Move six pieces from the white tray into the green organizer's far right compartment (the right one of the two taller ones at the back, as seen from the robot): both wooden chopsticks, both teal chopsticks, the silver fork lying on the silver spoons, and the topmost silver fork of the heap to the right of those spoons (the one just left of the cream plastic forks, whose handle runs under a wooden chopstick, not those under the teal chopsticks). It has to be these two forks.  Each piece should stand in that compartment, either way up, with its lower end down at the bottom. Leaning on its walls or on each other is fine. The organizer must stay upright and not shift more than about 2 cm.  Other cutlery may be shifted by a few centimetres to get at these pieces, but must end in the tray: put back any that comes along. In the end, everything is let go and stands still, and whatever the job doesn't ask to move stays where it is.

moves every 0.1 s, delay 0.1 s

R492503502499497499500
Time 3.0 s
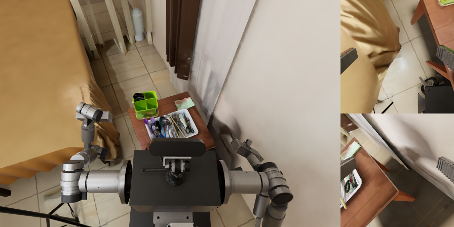C561 R605784371499562579586540469092e603767247 L407772390500596529600501498093e401761342

R486506503497494497500
R469511507494488493460
R455515510492483491460
R445518513491479489460
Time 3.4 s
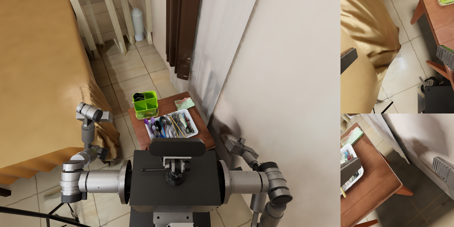C561 R594787372493567574592532479076e602772256 L407772390500596529600501498093e401761342

R439520515490477488460
R436520516489476488470
R435520516489476488483
R435520516489476488494
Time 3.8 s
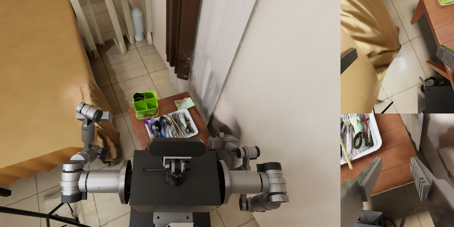C561 R568797378483580557599514510031e597779283 L407772390500596529600501498093e401761342

R435520516489476488500
R440521514490478489500
R446523513491480491500
R461524509494486494500
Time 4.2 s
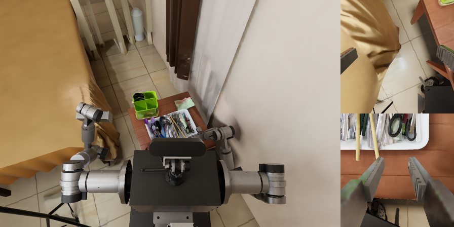C561 R542806384482591537591501541027e586778307 L407772390500596529600501498093e401761342

R474524505496491496500
R488520501498496498500
R497513501
R500507499
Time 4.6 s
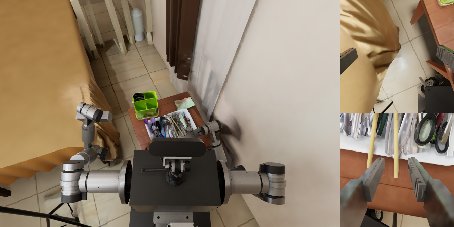C561 R532814386483594531585499552027e581775313 L407772390500596529600501498093e401761342

R500503499
hold
hold
R500505499
R500509499
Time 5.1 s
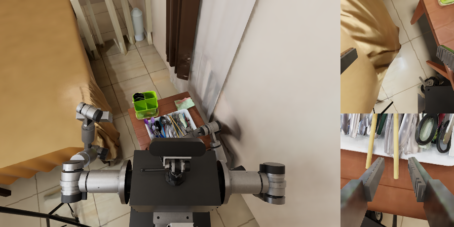C561 R532816386482594531585499552027e581776312 L407772390500596529600501498093e401761342

R501515498
R501519498
R500516498
R500510499
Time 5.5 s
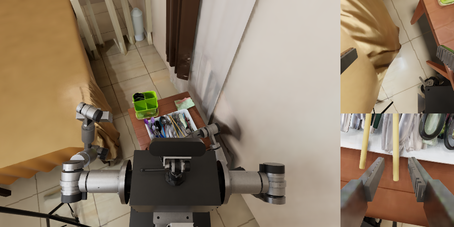C561 R532821385483594531586499552027e582777310 L407772390500596529600501498093e401761342

R500505500500500500473
R500502500500500500473
R500501500500500500483
R501501499500500500495
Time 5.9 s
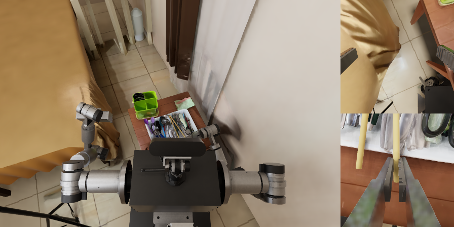C561 R532823385483594531586499552006e583777309 L407772390500596529600501498093e401761342

R501500499500500500495
R500500500500500500495
R500495500
R500490500
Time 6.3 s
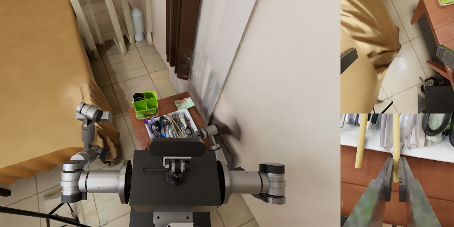C561 R533823385483594530585499552006e583777309 L407772390500596529600501498093e401761342

R500481500
R500473500
R500478501
R500485501
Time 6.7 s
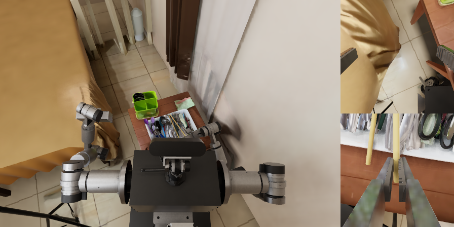C561 R533815385483594530585499552006e581776311 L407772390500596529600501498093e401761342

R500493500
R500498500
hold
hold
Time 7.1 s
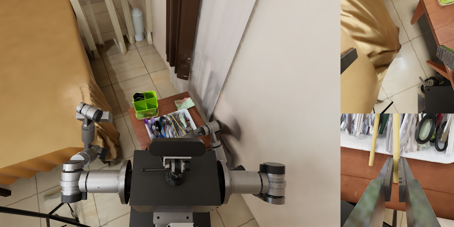C561 R533813385483594530585499552006e581775314 L407772390500596529600501498093e401761342

R497492502501495498495
R495485505502490496495
R490469512506480491495
R486456516508471486495
R482444521510463483495
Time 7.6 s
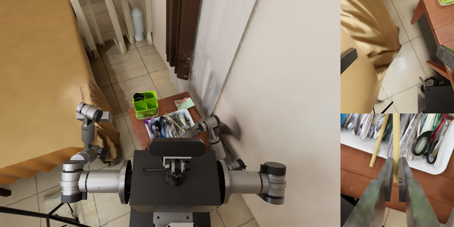C561 R530804388486594532571487569006e579771323 L407772390500596529600501498093e401761342

R480437523511458482495
R479433524512457481495
R479433524512457481495
R478435524512457481495
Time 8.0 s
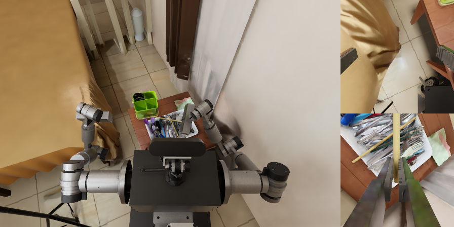C561 R521778397489591539511462592006e575754345 L407772390500596529600501498093e401761342

R478436525513458481495
R474444529516461480495e475461513
R470453533518464480495e458481490
R463468537521467480495
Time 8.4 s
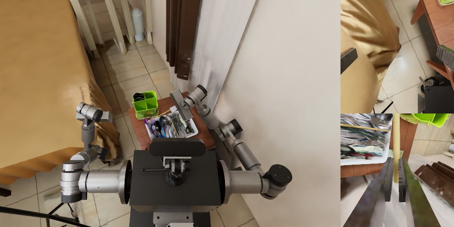C561 R511753409489585551445452568006e568736356 L407772390500596529600501498093e401761342

R459477542525470481495
R458481546527471481495
R457484547527471481495
R457485547528471481495
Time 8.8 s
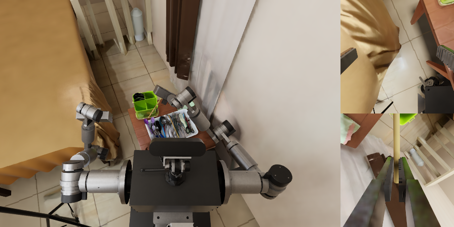C561 R494743427482566573411458516006e560734353 L407772390500596529600501498093e401761342

R457485547528471481495
R462487542525475483495e501504499
R466488537522478485495e499502498
R476493525515484490495
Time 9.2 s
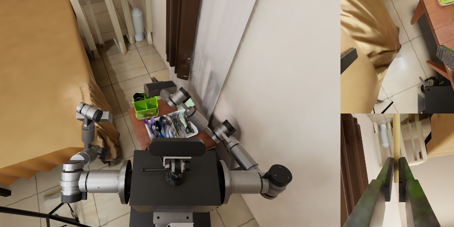C561 R477737446465542584407489466006e561735353 L407772390500596529600501498093e401761342

R486496515509490495495
R494497507504496497495
R499499502
hold
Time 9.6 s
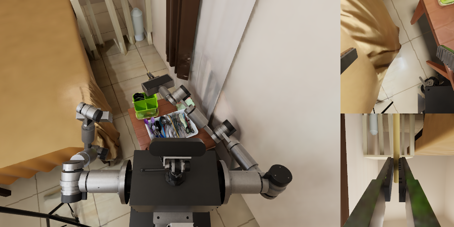C561 R471736452457535583411500454006e561735353 L407772390500596529600501498093e401761342

hold
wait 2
R498505500
R497511501
R495522502499500497495
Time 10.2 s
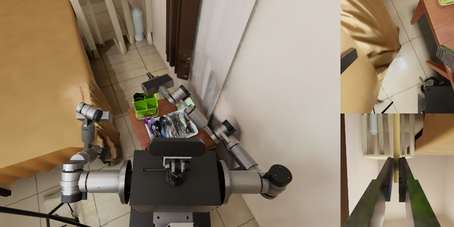C561 R471736452457535583411501454006e560735353 L407772390500596529600501498093e401761342

R493531502498500495495
R491539502498500495495
R491544502499500496495
R494544501499500497495
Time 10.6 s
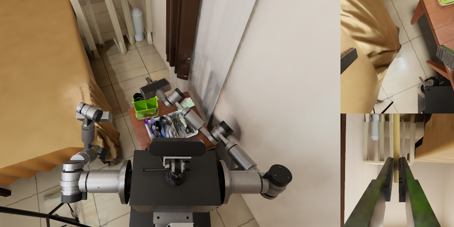C561 R468751453460540583411505454006e557735351 L407772390500596529600501498093e401761342

R497542500499500498495
R499536499
R501532499
R502524499
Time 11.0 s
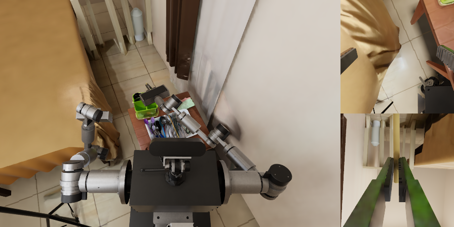C561 R467767453461541582411507454006e555737348 L407772390500596529600501498093e401761342

R502517499
R501510499
R501506499
R500503500
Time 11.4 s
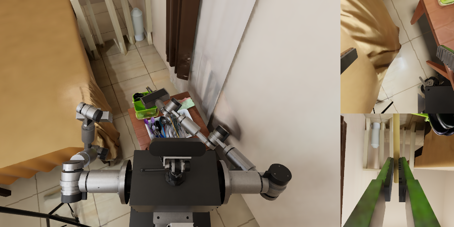C561 R468773453461541582411507454006e555739346 L407772390500596529600501498093e401761342

hold
hold
hold
hold
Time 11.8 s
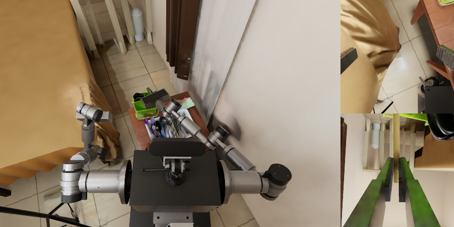C561 R468775453461542582411507454006e555740346 L407772390500596529600501498093e401761342

R500500500500500500519
R500500500500500500519
R500500500500500500513
hold
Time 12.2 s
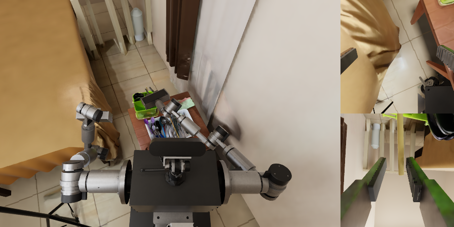C561 R468775453461542582411507454023e555740346 L407772390500596529600501498093e401761342

hold
hold
hold
R502495496
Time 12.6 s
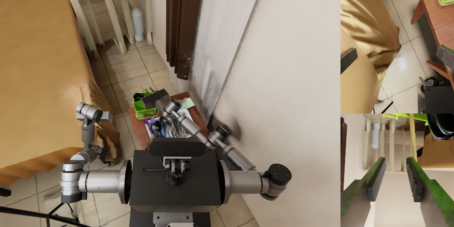C561 R468775453461542582411507454024e555740346 L407772390500596529600501498093e401761342

R504490492
R514491483494505502500
R523493475489510504500
R536503466479519509500
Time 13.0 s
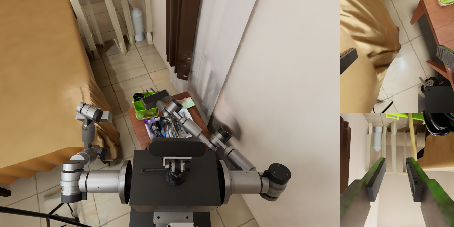C561 R471771447464545582409503458024e557743345 L407772390500596529600501498093e401761342

R546513460471527512500
R550520458467532515500
R550525457466535518500e488500488
R542526458472539521500e489506483
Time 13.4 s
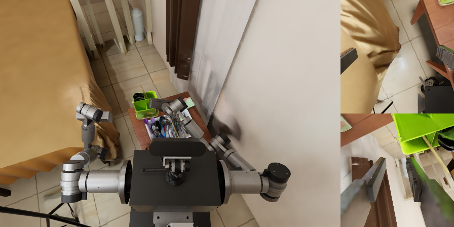C561 R491776431484573567403474504024e556747341 L407772390500596529600501498093e401761342

R535526460478542522500
R527526462484544523500
R522526464488547523500
R519527464490548523500
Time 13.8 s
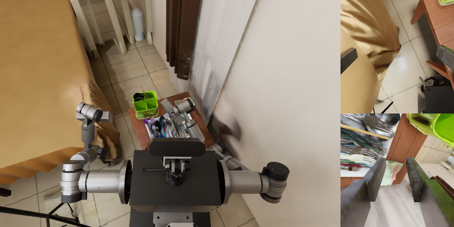C561 R505787415493586550442456568024e553752332 L407772390500596529600501498093e401761342

R520527465491549523500e500519470
R520526464491548523500e503519471
R520525465491548523500
R520527464490549524500
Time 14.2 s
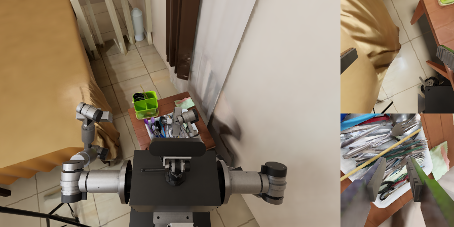C561 R513797400496591542520459589024e552759318 L407772390500596529600501498093e401761342

R519527464490548524500
R517527468491543521500e505513464
R515528470492539519500e509513467
R511528479495527513500
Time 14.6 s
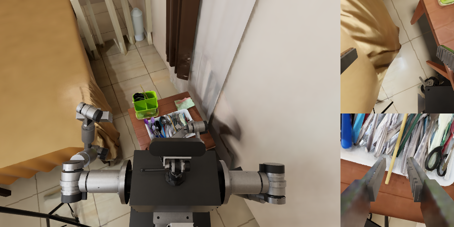C561 R520808387491593534582488556024e551764302 L407772390500596529600501498093e401761342

R505527486497516508500
R502520494498508503500
R500514497e511508501
R500506500e511507504
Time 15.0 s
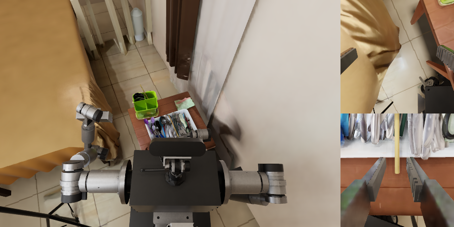C561 R523817382488594533593499536024e553766294 L407772390500596529600501498093e401761342

R501502500
hold
hold
R500503500
R500507500
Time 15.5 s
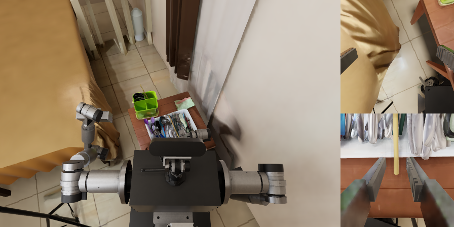C561 R523818382489594533593499536024e555768295 L407772390500596529600501498093e401761342

R499511500500499500500
R499514500
R500511500e510506501
R500507499e509505502
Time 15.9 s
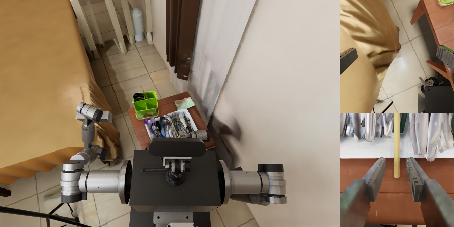C561 R522823382488594533593499537024e556768294 L407772390500596529600501498093e401761342

R501504500500499500476
R500501500500500500476
R500500500500500500486
hold
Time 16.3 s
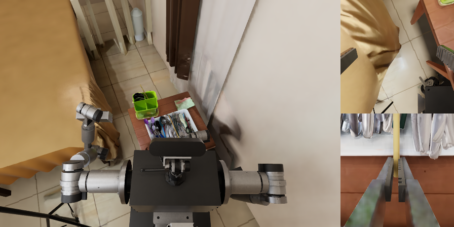C561 R523824382488594533593499537005e559770295 L407772390500596529600501498093e401761342

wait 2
R500495500
R500490500
R500481500
R500474500
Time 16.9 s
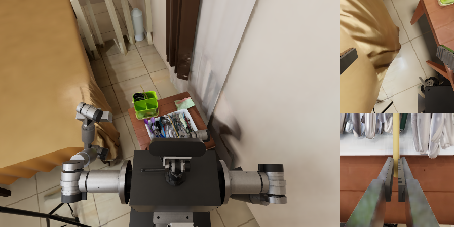C561 R522822381488594532593499537005e558769295 L407772390500596529600501498093e401761342

R499478500
R499485500
R500492500e504502505
R500498500e505503504
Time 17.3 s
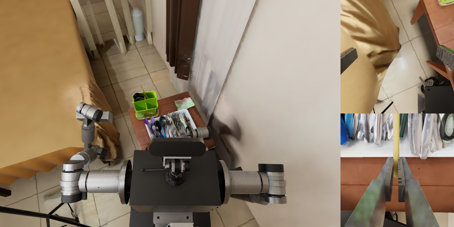C561 R522814381488594532593499538005e556768297 L407772390500596529600501498093e401761342

hold
hold
hold
R498493503501495498496
R497486506502490496496
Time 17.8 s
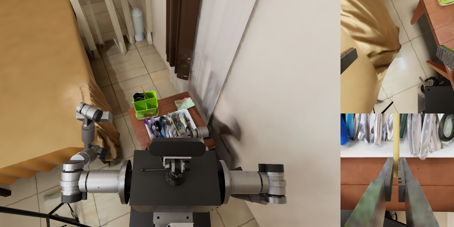C561 R522813382488594532592498539005e557768299 L407772390500596529600501498093e401761342

R493470511505479491496
R489456516506470486496
R486444522508463483496
R485438524509458481496e502477561
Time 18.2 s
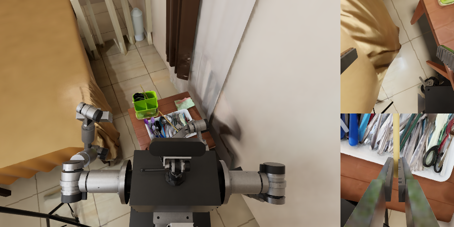C561 R519799387491593535571481568005e556765311 L407772390500596529600501498093e401761342

R484435525510456480496e503470563
R485435525510456480496
R484435524510457480496
R484435525510457480496
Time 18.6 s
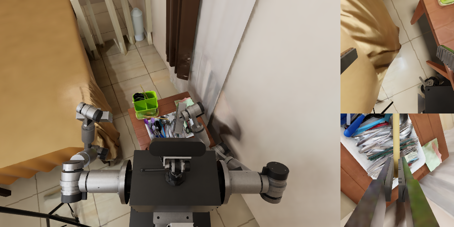C561 R512772397493590543506458590005e556752335 L407772390500596529600501498093e401761342

R481443530512459479496
R477450533515461479496
R470462539520464478496
R465471546524466478496e488491497
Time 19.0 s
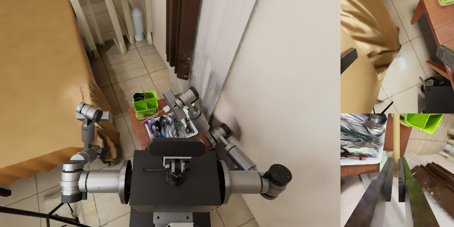C561 R503750410491583556441451564005e556735349 L407772390500596529600501498093e401761342

R462479548527467479496
R460482549528468480496
R460484551528469479496
R460483551529469479496e510506504
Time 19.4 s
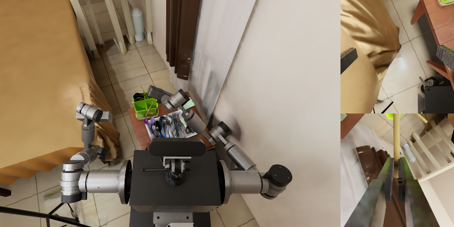C561 R486741430481559578408462506005e556734350 L407772390500596529600501498093e401761342

R465486544525472481496
R470489538522475484496
R479491527515483489496
R488494518509490493496e499499500
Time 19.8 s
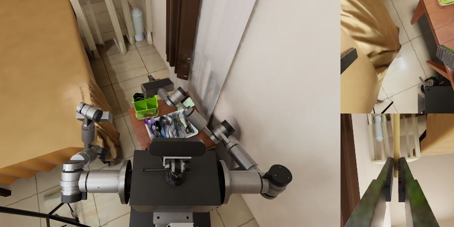C561 R473736448461538584408494461005e559734352 L407772390500596529600501498093e401761342

R493497507504495497496
R498499501
hold
hold
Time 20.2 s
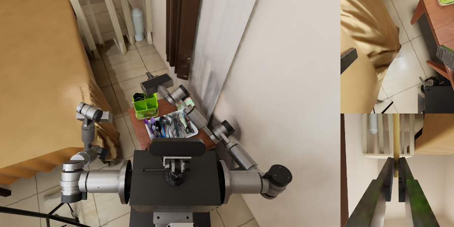C561 R470734451457535584411501454005e559734352 L407772390500596529600501498093e401761342

hold
R498505500
R497510501500500499496
R495522502499500497496
R492531502499500496496
R491539501498500496496
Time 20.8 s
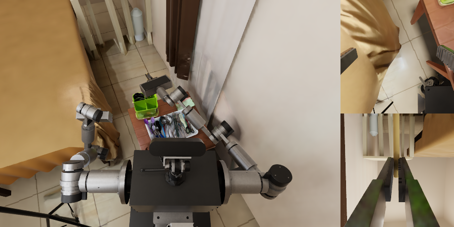C561 R469741452458537583411502454005e558735351 L407772390500596529600501498093e401761342

R490544501498500495496
R494544501499500496496
R497542499
R500537499
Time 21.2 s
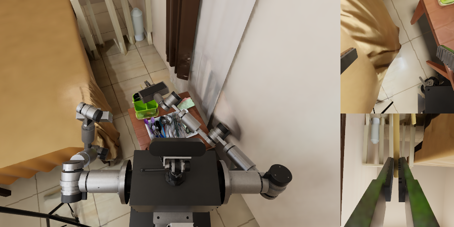C561 R466759452461541582411506454005e554736348 L407772390500596529600501498093e401761342

R502532499
R502523499
R501517499
R501510499
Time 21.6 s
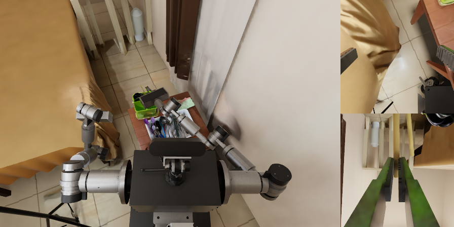C561 R466771452461541582411506454005e554739346 L407772390500596529600501498093e401761342

R501506500
R500503500
hold
hold
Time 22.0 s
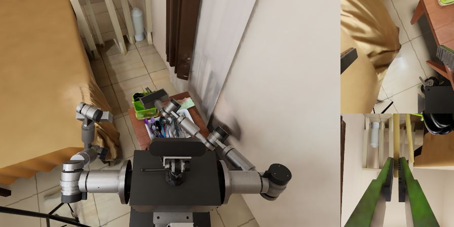C561 R466773452460541582411506454005e554740345 L407772390500596529600501498093e401761342

hold
R500500500500500499518
R500500500500500499518
R500500500500500500511
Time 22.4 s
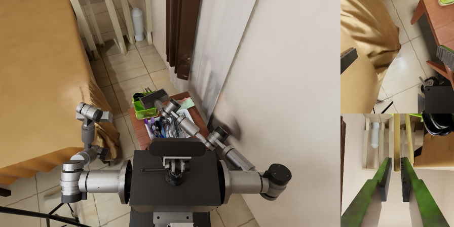C561 R466773452461541582411507454016e554739345 L407772390500596529600501498093e401761342

hold
hold
hold
R502496497
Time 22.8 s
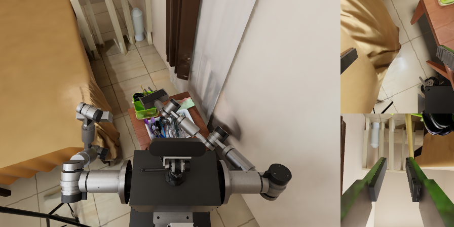C561 R466773452461541582411507454022e554740345 L407772390500596529600501498093e401761342

R504491493
R511491487495504502500
R518492482491509504500
R528501480482518507500
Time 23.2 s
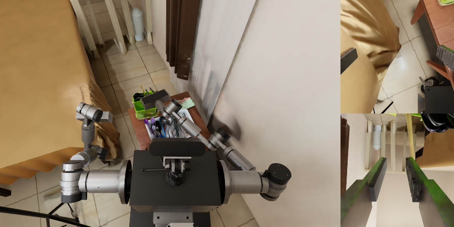C561 R469770448464544582409504458022e556742345 L407772390500596529600501498093e401761342

R536510478475525510500
R540518478471530513500
R542524479468534515500
R538526478471537517500e487477503
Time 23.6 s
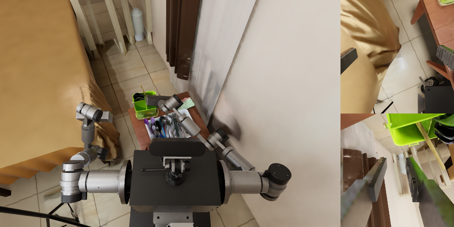C561 R485775439484570570402478500022e552739344 L407772390500596529600501498093e401761342

R533524478476539519500e492485502
R526525477483542521500
R521524477489545521500
R519526476492546520500
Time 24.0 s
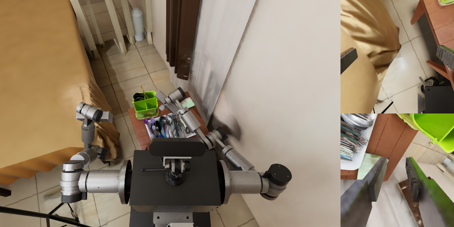C561 R499786430497586550433461563022e550735344 L407772390500596529600501498093e401761342

R517526476494547520500
R517525476495547521500
R516525476495547521500
R516526475494547521500
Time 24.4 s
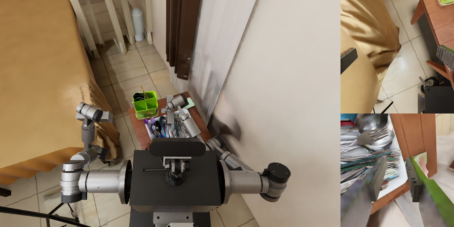C561 R506796420502590543505457590022e549743337 L407772390500596529600501498093e401761342

R517526475494547521500
R517526475494548521500
R516526475494547520500e508522480
R514527478495541518500e510521482
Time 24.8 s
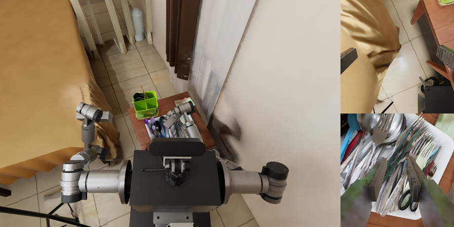C561 R513806410500594534575477562022e549751327 L407772390500596529600501498093e401761342

R512528482496536516500
R507527486497524511500
R504526491498514506500
R501519496499507503500
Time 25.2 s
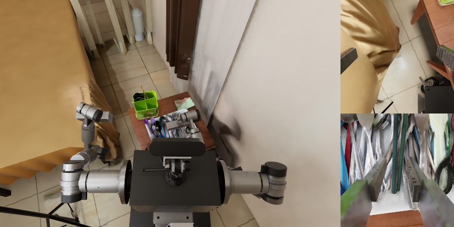C561 R516817403495595530597497523022e552758320 L407772390500596529600501498093e401761342

R500512498e508505503
R500505500e508504505
R501502500
hold
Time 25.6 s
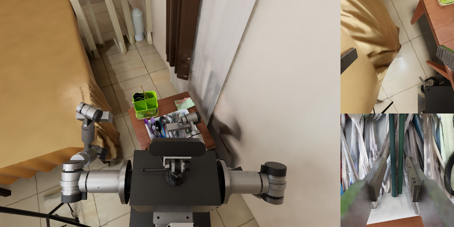C561 R517822403495595530598499519022e554760319 L407772390500596529600501498093e401761342

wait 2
R500501501
R500502502
R500503501
R500504500
R500503500
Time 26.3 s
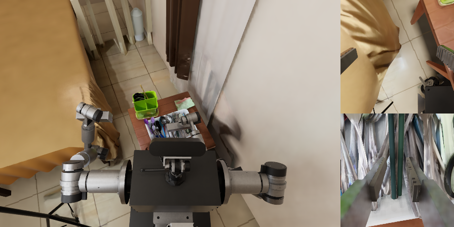C561 R517822403495595530598499519022e554760320 L407772390500596529600501498093e401761342

R500503500e506502505
R500504500e507503505
R501503500
R500502500
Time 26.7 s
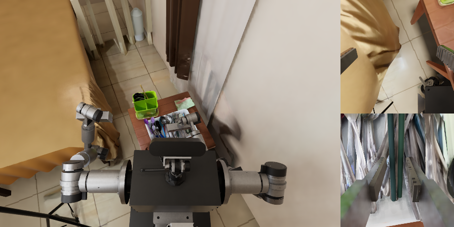C561 R517824403495595530598499519022e556761320 L407772390500596529600501498093e401761342

R500503500
R500503500
R500503500
R500503500
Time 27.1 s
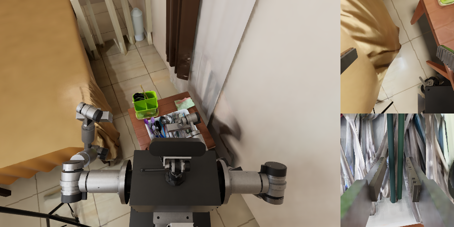C561 R517824403495595530598499519022e556761320 L407772390500596529600501498093e401761342

R500502500
R500502500
R500503500e505501504
R500500500
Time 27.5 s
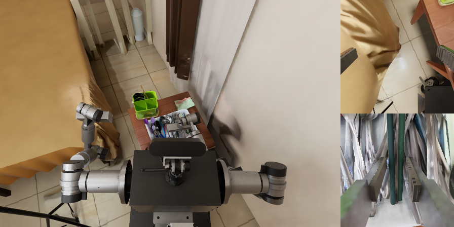C561 R517825403495595531598499519022e557761321 L407772390500596529600501498093e401761342

R500500500
hold
hold
R500501499500500500478
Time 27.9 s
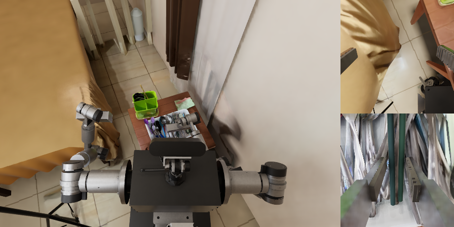C561 R517825403495595531598499519022e558762321 L407772390500596529600501498093e401761342

R500501499499499500478
R499495500499499500488
R500490500500500500490
R501482500500500500490
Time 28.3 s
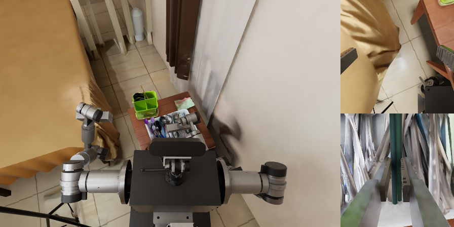C561 R517825403495596529598499519011e557761322 L407772390500596529600501498093e401761342

R500474500500500500490
R500478501
R499485500
R500493500
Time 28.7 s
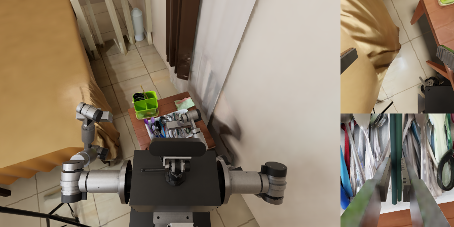C561 R517816403495595529598499519011e556760323 L407772390500596529600501498093e401761342

R500498500e504501504
Re504501503
hold
hold
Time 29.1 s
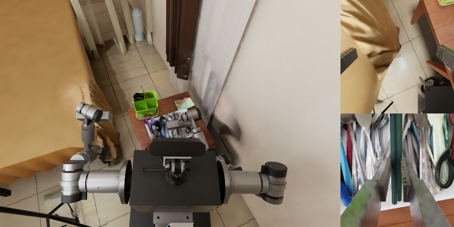C561 R517815402495596529598499519011e557760324 L407772390500596529600501498093e401761342

hold
R499494501501494497490
R497488503502489495490
R494475507503477491490
R491464509504467487490
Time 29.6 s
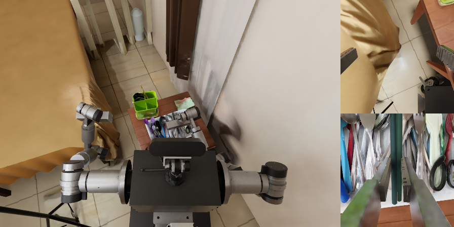C561 R516811403497595530594493532011e557758326 L407772390500596529600501498093e401761342

R490454513506460483490
R489449514507454481490
R488447514507453481490
R488448514506454481490
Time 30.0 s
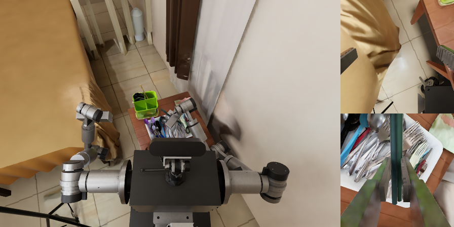C561 R512792408499593538553468579011e556751336 L407772390500596529600501498093e401761342

R487448514506454481490
R487447515507453481490
R484455519511456479490
R481463523514459478490
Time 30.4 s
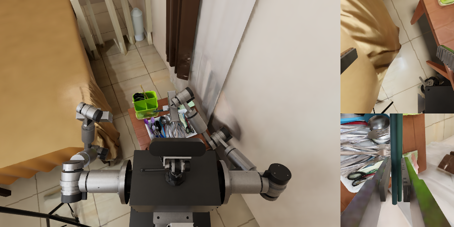C561 R506770414497589546479454586011e556739347 L407772390500596529600501498093e401761342

R475476529520462477490
R469484534526464478490e497508493
R466492536529466477490e500520488
R465495538531467478490
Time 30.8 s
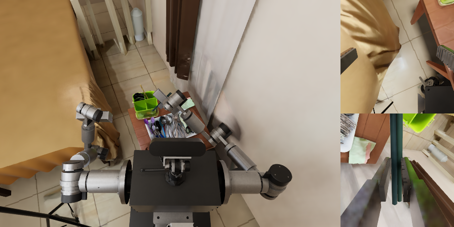C561 R494761427493571570423452542011e557737349 L407772390500596529600501498093e401761342

R464497539531467478490
R465497539531467477490e520517500
R469498534528471479490e517514500
R473499530524474483490
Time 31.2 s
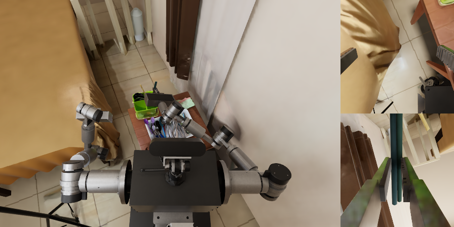C561 R478759443471539587405477479011e563744349 L407772390500596529600501498093e401761342

R481499522517482488490
R490499515510489492490e502502500
R495500506504495496490e498504495
hold
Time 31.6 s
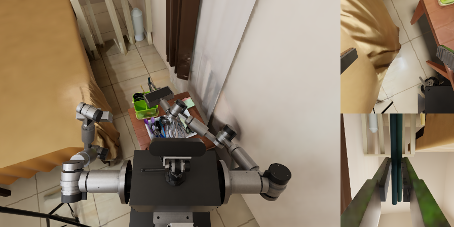C561 R472758451456526586411500454011e567745350 L407772390500596529600501498093e401761342

hold
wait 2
R500506502
R500512503498500501490
R501524505495500501490
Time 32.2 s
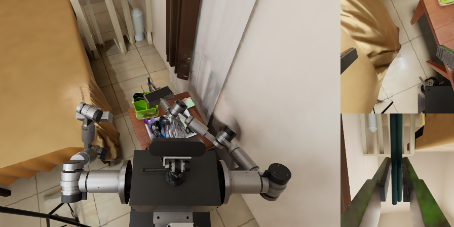C561 R471760452456526586411500454011e566745349 L407772390500596529600501498093e401761342

R502534508493500501490e491502492
R501542506494500501490e488504489
R500547503495500501490
R500543500497500500490
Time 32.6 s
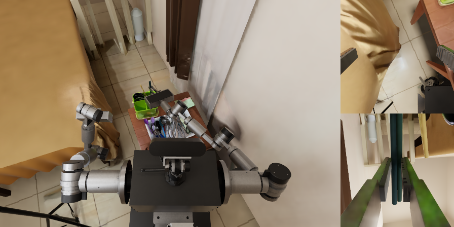C561 R472775455455533583411494454011e563746347 L407772390500596529600501498093e401761342

R499536497
R499527497
R499519497
R499512498
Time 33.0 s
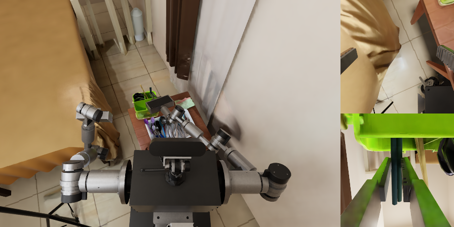C561 R472789454455535583411493455011e559746344 L407772390500596529600501498093e401761342

R499506499
R499502499
hold
hold
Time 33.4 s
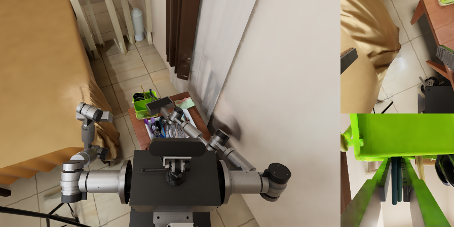C561 R472792453455535583411494455011e557745343 L407772390500596529600501498093e401761342

hold
R500500500500500500514
R500500501500500500510
R500500500500500500505
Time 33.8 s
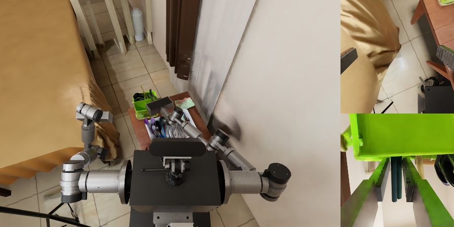C561 R472792454455535583411494455018e557745343 L407772390500596529600501498093e401761342

hold
hold
hold
hold
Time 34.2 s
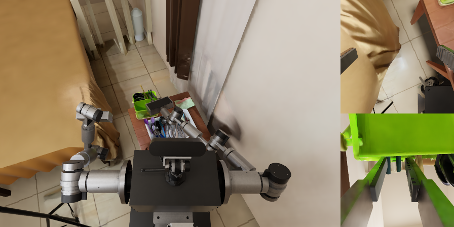C561 R472792454455535583411494455021e558746343 L407772390500596529600501498093e401761342

R502496497
R504492493
R513490484493505503500
R520489476488510504500
R528495469478519508500
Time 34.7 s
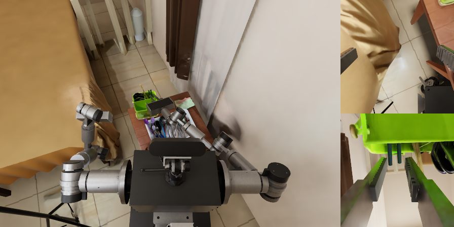C561 R475788449459538583409490459021e562751342 L407772390500596529600501498093e401761342

R535502466470526510500
R535506463466531513500
R534510462464534515500e474482496
R529512463469537519500
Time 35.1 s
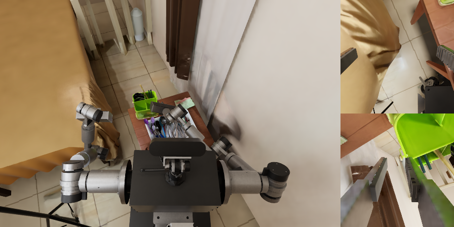C561 R489789434481569570407466509021e559752338 L407772390500596529600501498093e401761342

R524513464475540521500
R519516465483543523500
R515518467489546523500
R514520466490547523500
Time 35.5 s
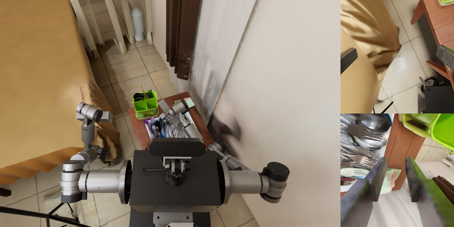C561 R499795420493585553448452571021e552750333 L407772390500596529600501498093e401761342

R513519466490548524500
R513520466490548524500e499514477
R513519466491547523500e502515477
R514519467491547523500
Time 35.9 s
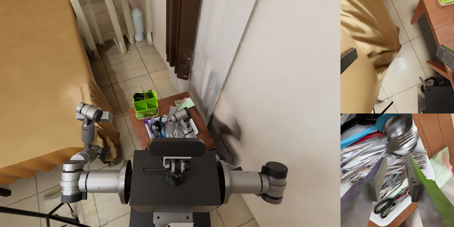C561 R505802406496590544527459587021e550755322 L407772390500596529600501498093e401761342

R513520466490548523500
R512522469491543521500
R510523472492538519500e506514471
R506525479495527513500e511514481
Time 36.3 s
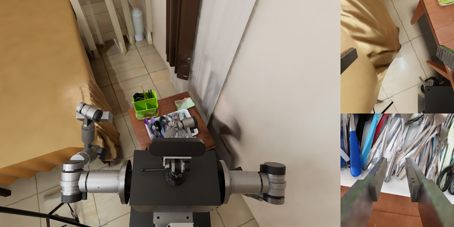C561 R510811393492593535585488551021e549760309 L407772390500596529600501498093e401761342

R504525487497516508500
R501519494498507504500
R500513498
R500506500
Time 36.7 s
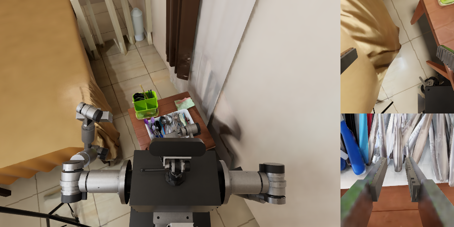C561 R511819388490594534595499532021e552764303 L407772390500596529600501498093e401761342

Re506504503
Re505503504
hold
hold
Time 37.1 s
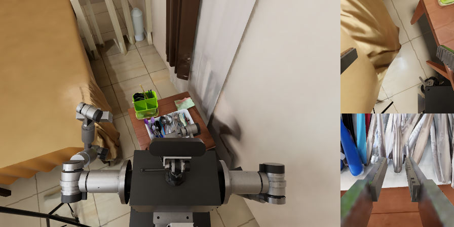C561 R511820388490594533595499532021e553765304 L407772390500596529600501498093e401761342

hold
R500503500
R500506499
R501511499
R501515499
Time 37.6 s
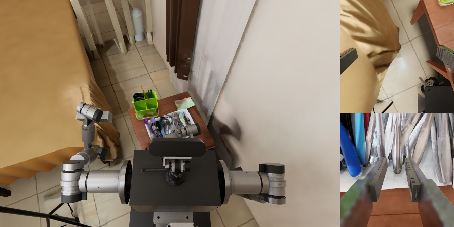C561 R511822388490594534595499532021e554765304 L407772390500596529600501498093e401761342

R500511499e510506503
R500507500e509505505
R501504501500499499479
R501501500500499500479
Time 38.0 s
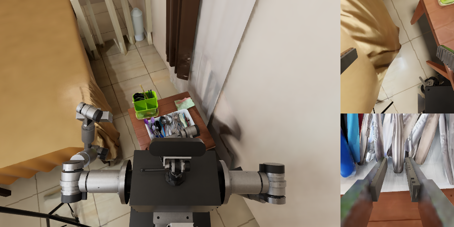C561 R511826388490594533595499532017e556767304 L407772390500596529600501498093e401761342

R500500500500500500488
R500501499500500500489
R500500500500500500489
R500494500
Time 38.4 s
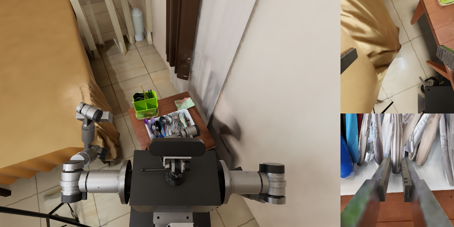C561 R511827388490594533595499532012e556767304 L407772390500596529600501498093e401761342

R500489500
R500481500
R500474500
R499478500
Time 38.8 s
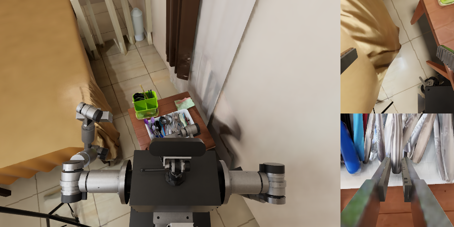C561 R511821387490594533595499532012e555766305 L407772390500596529600501498093e401761342

R500485500e504501508
R500493500e506502507
R500498501
hold
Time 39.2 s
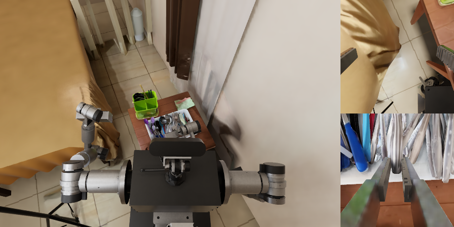C561 R511815388490594533595499532012e555766308 L407772390500596529600501498093e401761342

hold
R499494502501495498490
R498487504502490496490
R495473510504479491490
R493462514506470486490
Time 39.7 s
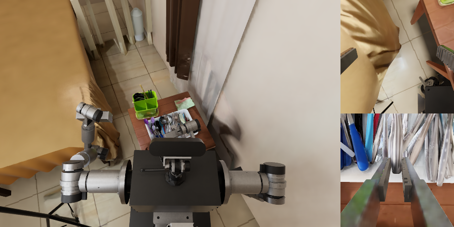C561 R511812389491594533590493544012e555764311 L407772390500596529600501498093e401761342

R490450518507463483490
R489443519508459481490e501475550
R489440521509457481490e503470552
R490441522509456480490
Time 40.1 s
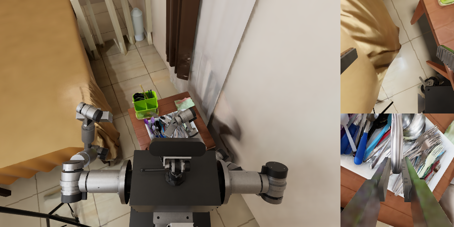C561 R506790396494592539547468582012e555756328 L407772390500596529600501498093e401761342

R489441522509457480490
R488441521508457480490
R485447525511458479490
R482453529514460479490
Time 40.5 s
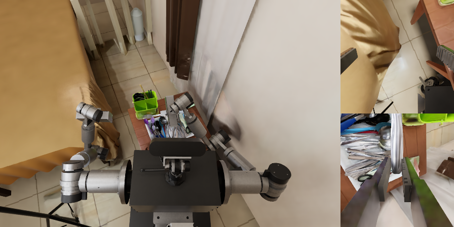C561 R501766405493588547476453585012e555741344 L407772390500596529600501498093e401761342

R476465536519463478490e489480505
R470474541524465478490e487495493
R466483544526466478490
R464486547528466478490
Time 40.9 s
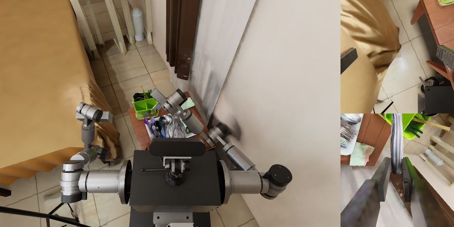C561 R490753421489573567422452540012e553734348 L407772390500596529600501498093e401761342

R464488548529466478490
R465488548529467478490e512512502
R469490543526471480490e509510500
R472493537522475484490
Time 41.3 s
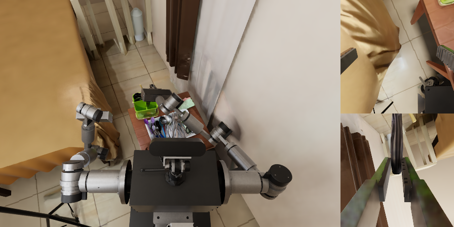C561 R475747440471547583405479479012e558736351 L407772390500596529600501498093e401761342

R482494526515482489490
R490495516509489493490
R494498507504495497490e497503497
R499500502e496504495
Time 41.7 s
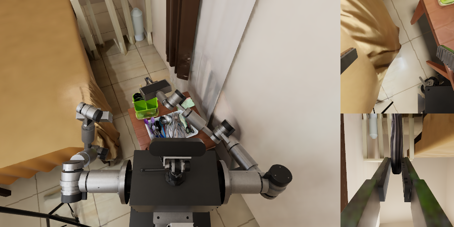C561 R468745450458536583411500455012e561736353 L407772390500596529600501498093e401761342

hold
hold
hold
R500507501
R501514502499500501490
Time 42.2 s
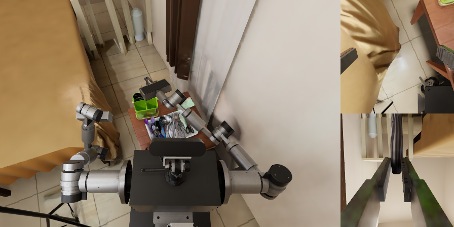C561 R468745450457536583411500454012e560737352 L407772390500596529600501498093e401761342

R504529505496500502490
R505541507495500503490
R505550506496500503490e501515490
R504553504496500503490e498514489
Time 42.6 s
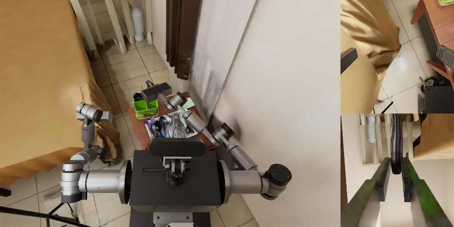C561 R469759453456538581411495454012e561740350 L407772390500596529600501498093e401761342

R502549501497500502490
R499543498
R498532498
R498524498
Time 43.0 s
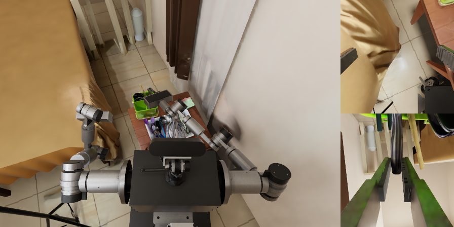C561 R470778453455540580411491454012e560744346 L407772390500596529600501498093e401761342

R498514498
R499507498
R500502500
R500501500
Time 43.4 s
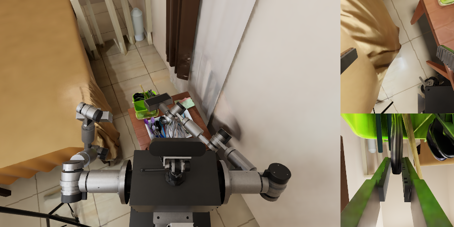C561 R470783453455540580411491454012e558745345 L407772390500596529600501498093e401761342

hold
hold
R499499500500500500514
R499499500500500500509
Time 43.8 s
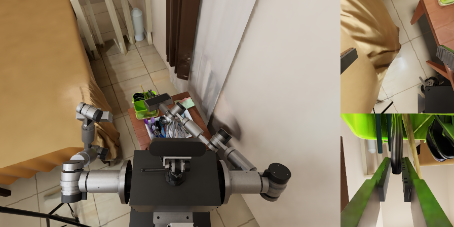C561 R469784453455540580411491454014e558745345 L407772390500596529600501498093e401761342

hold
hold
hold
hold
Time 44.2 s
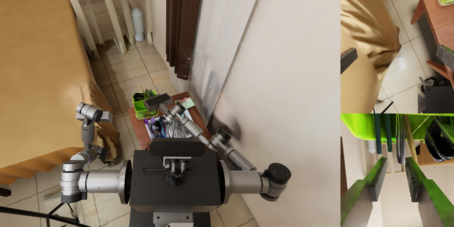C561 R469784453455540580412491454021e558745345 L407772390500596529600501498093e401761342

hold
R502496497
R504492493
R513490486494504501500
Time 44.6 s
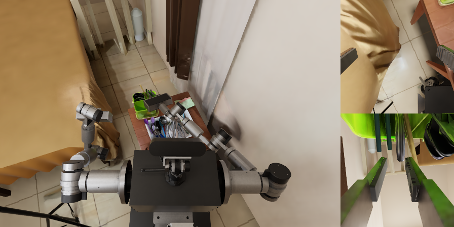C561 R470782452455540580411491454021e559746344 L407772390500596529600501498093e401761342

R522490480489508502500
R534496475480515505500
R543504471472521506500
R548510469465526508500
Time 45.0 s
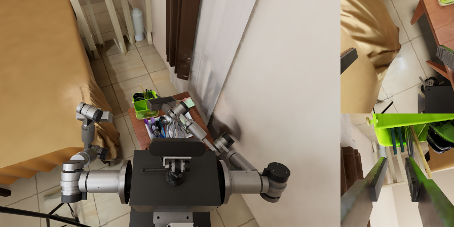C561 R481780442466556576406479473021e562750342 L407772390500596529600501498093e401761342

R551516468461530509500e485482504
R545516468466533511500e486484502
R539517468471536513500
R532518470479541515500
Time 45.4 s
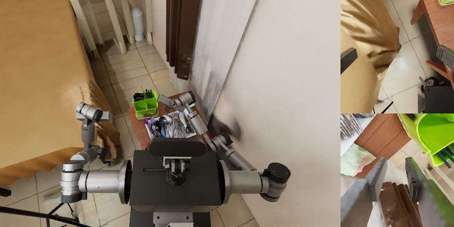C561 R501786429484585550413464533021e558746343 L407772390500596529600501498093e401761342

R527519471485545515500
R522520470488547514500
R521520471490548514500
R520520471490548514500
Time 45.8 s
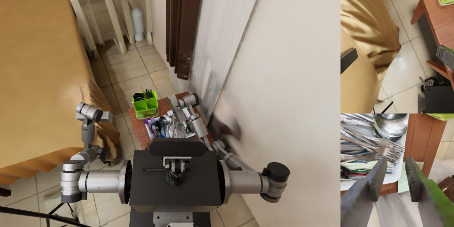C561 R512794417494592538465462586021e555749337 L407772390500596529600501498093e401761342

R520521470490548514500
R519521470490548514500
R519521470490549515500e502515481
R520521471491549515500e504516481
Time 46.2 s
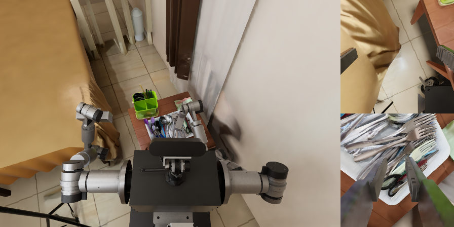C561 R520802405497596527541476588021e553754328 L407772390500596529600501498093e401761342

R521521471490548514500
R517523474491542512500
R514524477493537511500
R509524484495525508500e506512483
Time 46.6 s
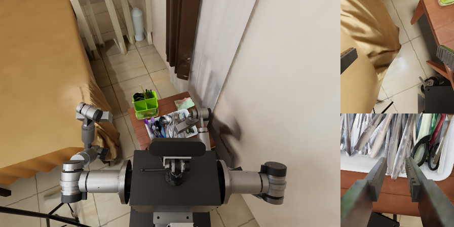C561 R528811394493598518590499543021e553759319 L407772390500596529600501498093e401761342

R504524489497514504500e510511490
R502518495498506502500
R500512498
R499505500
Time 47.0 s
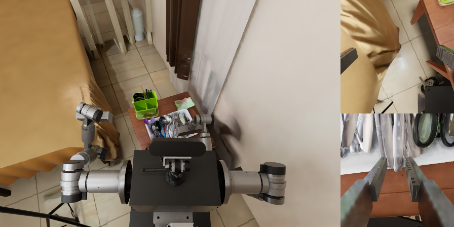C561 R530819390490598516597506525021e555763314 L407772390500596529600501498093e401761342

hold
hold
hold
R500501499
R500502498
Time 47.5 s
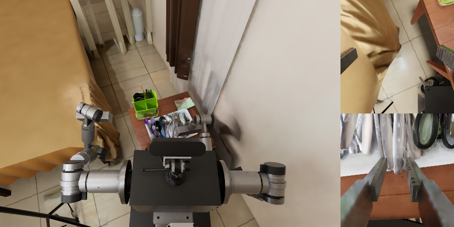C561 R530820390490598516597506525021e555763314 L407772390500596529600501498093e401761342

R500502499
R500503499
R500504500
R500503500
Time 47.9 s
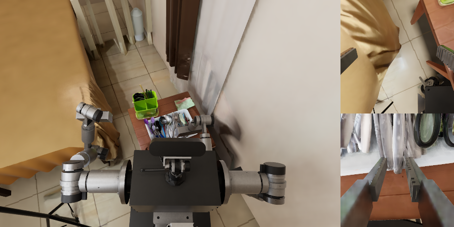C561 R530821390490598516597506525021e556763313 L407772390500596529600501498093e401761342

R500502500e507504501
R500503500e508505501
R500503500
R500503500
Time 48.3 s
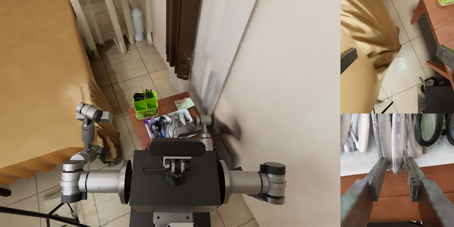C561 R530822390490598516597506525021e557765314 L407772390500596529600501498093e401761342

R500503500
R500502500
R500502499
R500503499
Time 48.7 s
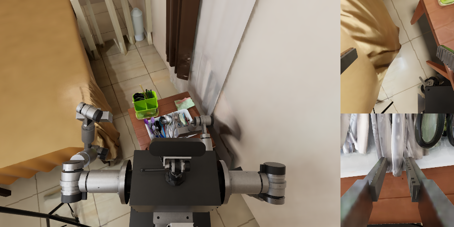C561 R530823390490598516597506525021e557765314 L407772390500596529600501498093e401761342

R500503500
R500500500
R500500500
R500500500
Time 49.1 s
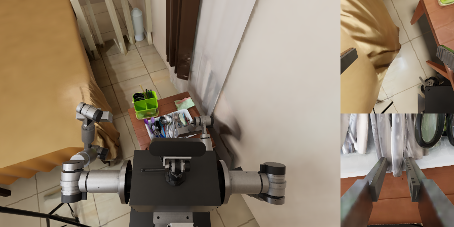C561 R530823390490598516597506524021e558765314 L407772390500596529600501498093e401761342

R500499499
R501499499
R500499499
R500500500500500500479
R499501500500500499479
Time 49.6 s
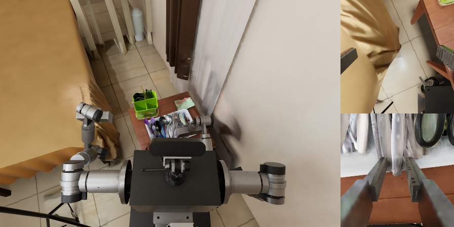C561 R530823390490598516597506525016e558765313 L407772390500596529600501498093e401761342

R499495500500501499489
R500490500500501500489
R500481500500500500489
R500474500
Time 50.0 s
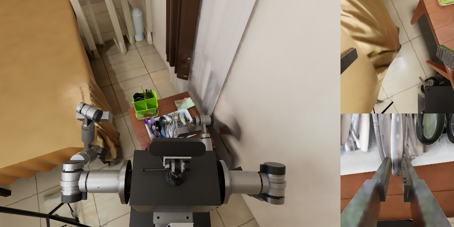C561 R530821389490598515597506524012e557764314 L407772390500596529600501498093e401761342

R500478500
R500485500e504500507
R500493500e506502505
R500498501
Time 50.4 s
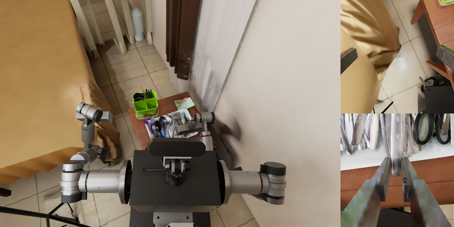C561 R530813389491598515597506524012e556763316 L407772390500596529600501498093e401761342

hold
hold
R498493502501494499490
R496486504502488497490
R492471510505476494490
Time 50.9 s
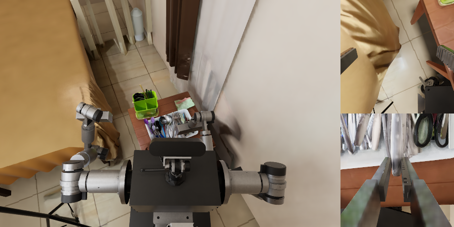C561 R529811390491598516595504530012e557762319 L407772390500596529600501498093e401761342

R488459514508465491490
R485448518509457489490
R483443520510453487490
R482441521511452487490
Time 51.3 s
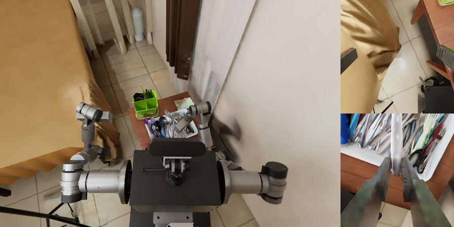C561 R524792396494597523564486575012e558756330 L407772390500596529600501498093e401761342

R483440521510452487490e505467541
R483440521510452487490e505463539
R482441522511452487490
R478448525514454485490
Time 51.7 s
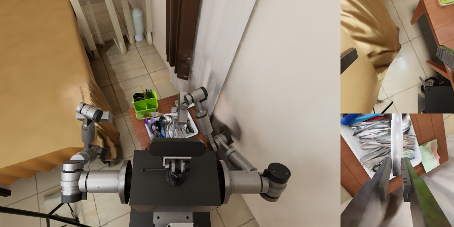C561 R516768404492594533494467594012e558743345 L407772390500596529600501498093e401761342

R475455529518457483490
R469468536524462480490
R463477542529465479490
R459484544532467479490
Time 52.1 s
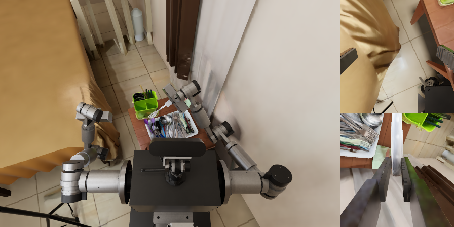C561 R504751418491583555432455557012e557733351 L407772390500596529600501498093e401761342

R459487545534467480490
R459489545535467479490e511524494
R459490546535468479490e514523495
R462491541531471482490
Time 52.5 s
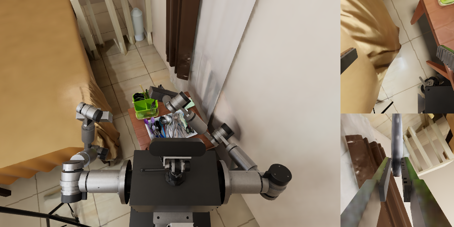C561 R486746437477551583405469494012e560739350 L407772390500596529600501498093e401761342

R467492537527474484490
R478494526519482489490e509504502
R487495516512490493490e501505497
R494499506505496497490
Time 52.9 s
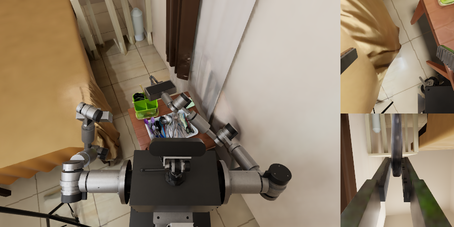C561 R475743451458529586410497457012e567742352 L407772390500596529600501498093e401761342

R498500501
hold
hold
R499505501
R498510501499500499490
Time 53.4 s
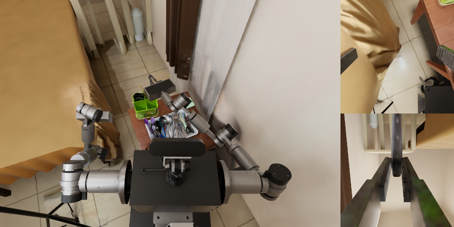C561 R473743452456527586411500455012e566743351 L407772390500596529600501498093e401761342

R496522502498500497490
R494531503498500497490
R494540504498499497490e489505490
R494545504497499496490e487504489
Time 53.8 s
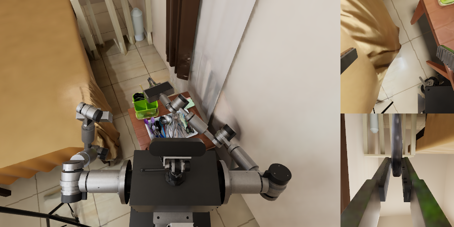C561 R472753453457530585411502454012e564743350 L407772390500596529600501498093e401761342

R496545501497500497490
R497541499
R501535499
R502531498
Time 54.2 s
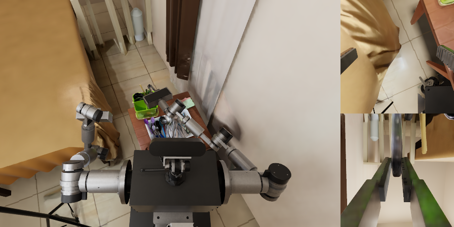C561 R471771454458534584411504454012e560745346 L407772390500596529600501498093e401761342

R501523499
R501516499
R501510499
R500506499
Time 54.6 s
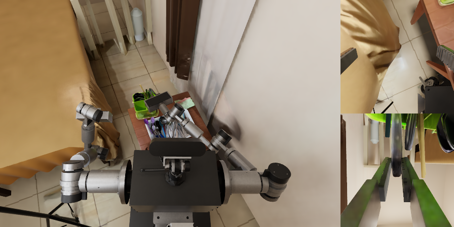C561 R471780454458534584411504454012e559746344 L407772390500596529600501498093e401761342

R500502500e496501495
Re496501496
hold
hold
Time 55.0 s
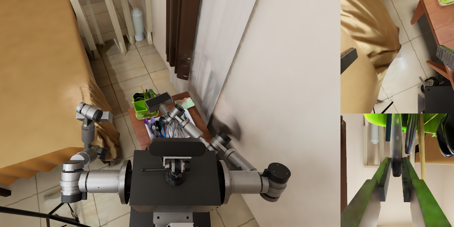C561 R471781454458534584411504454012e558747343 L407772390500596529600501498093e401761342

R500500500500500499514
R500500500500500499513
R500500500500500500509
hold
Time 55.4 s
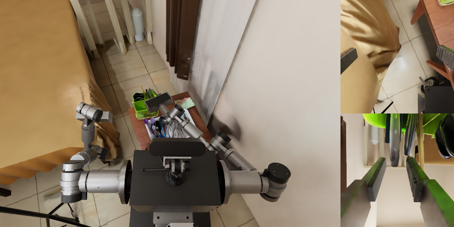C561 R471781453458534584411504454024e558747343 L407772390500596529600501498093e401761342

hold
hold
R502496496
R504491492
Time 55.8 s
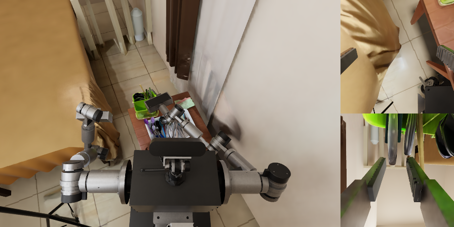C561 R471781453458534584411505454024e559748342 L407772390500596529600501498093e401761342

R514485483
R523480476
R537481472
R547480470
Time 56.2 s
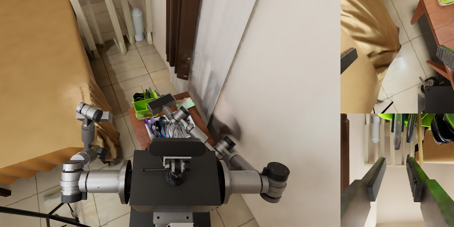C561 R478773445458534584412505454024e569756340 L407772390500596529600501498093e401761342

R549485472e554518502
R546487475e555509509
R534490484
R521494490
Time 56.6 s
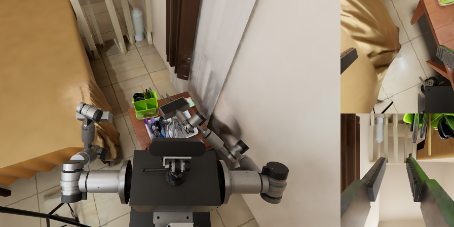C561 R496766434458534584411504454024e587764339 L407772390500596529600501498093e401761342

R509498495e513498505
R503500498e508496507
hold
hold
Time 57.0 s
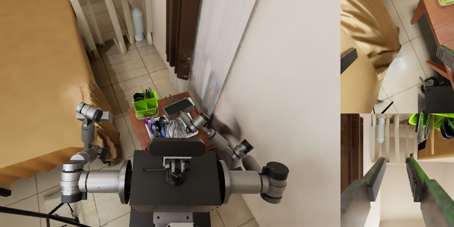C561 R500765432458535584411504454024e593764340 L407772390500596529600501498093e401761342

hold
hold
hold
hold
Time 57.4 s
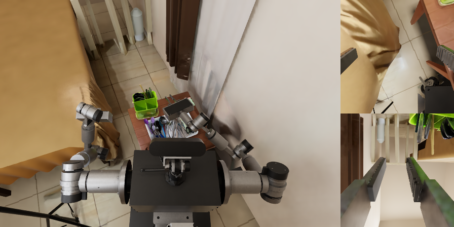C561 R500765432458535584411504454024e593764340 L407772390500596529600501498093e401761342

hold
hold
hold
hold
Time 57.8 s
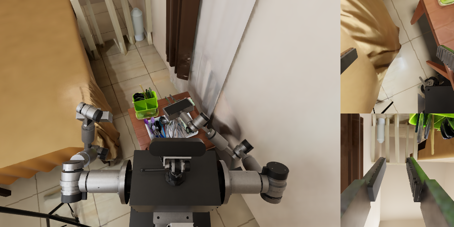C561 R500765432458535584411504454024e593764340 L407772390500596529600501498093e401761342

hold
hold
hold
hold
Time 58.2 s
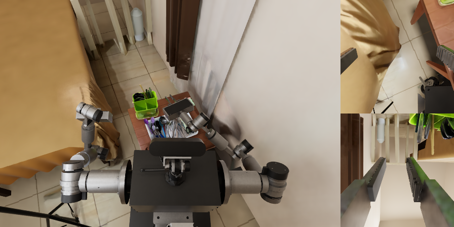C561 R500765432458535584411504454024e593764340 L407772390500596529600501498093e401761342

done
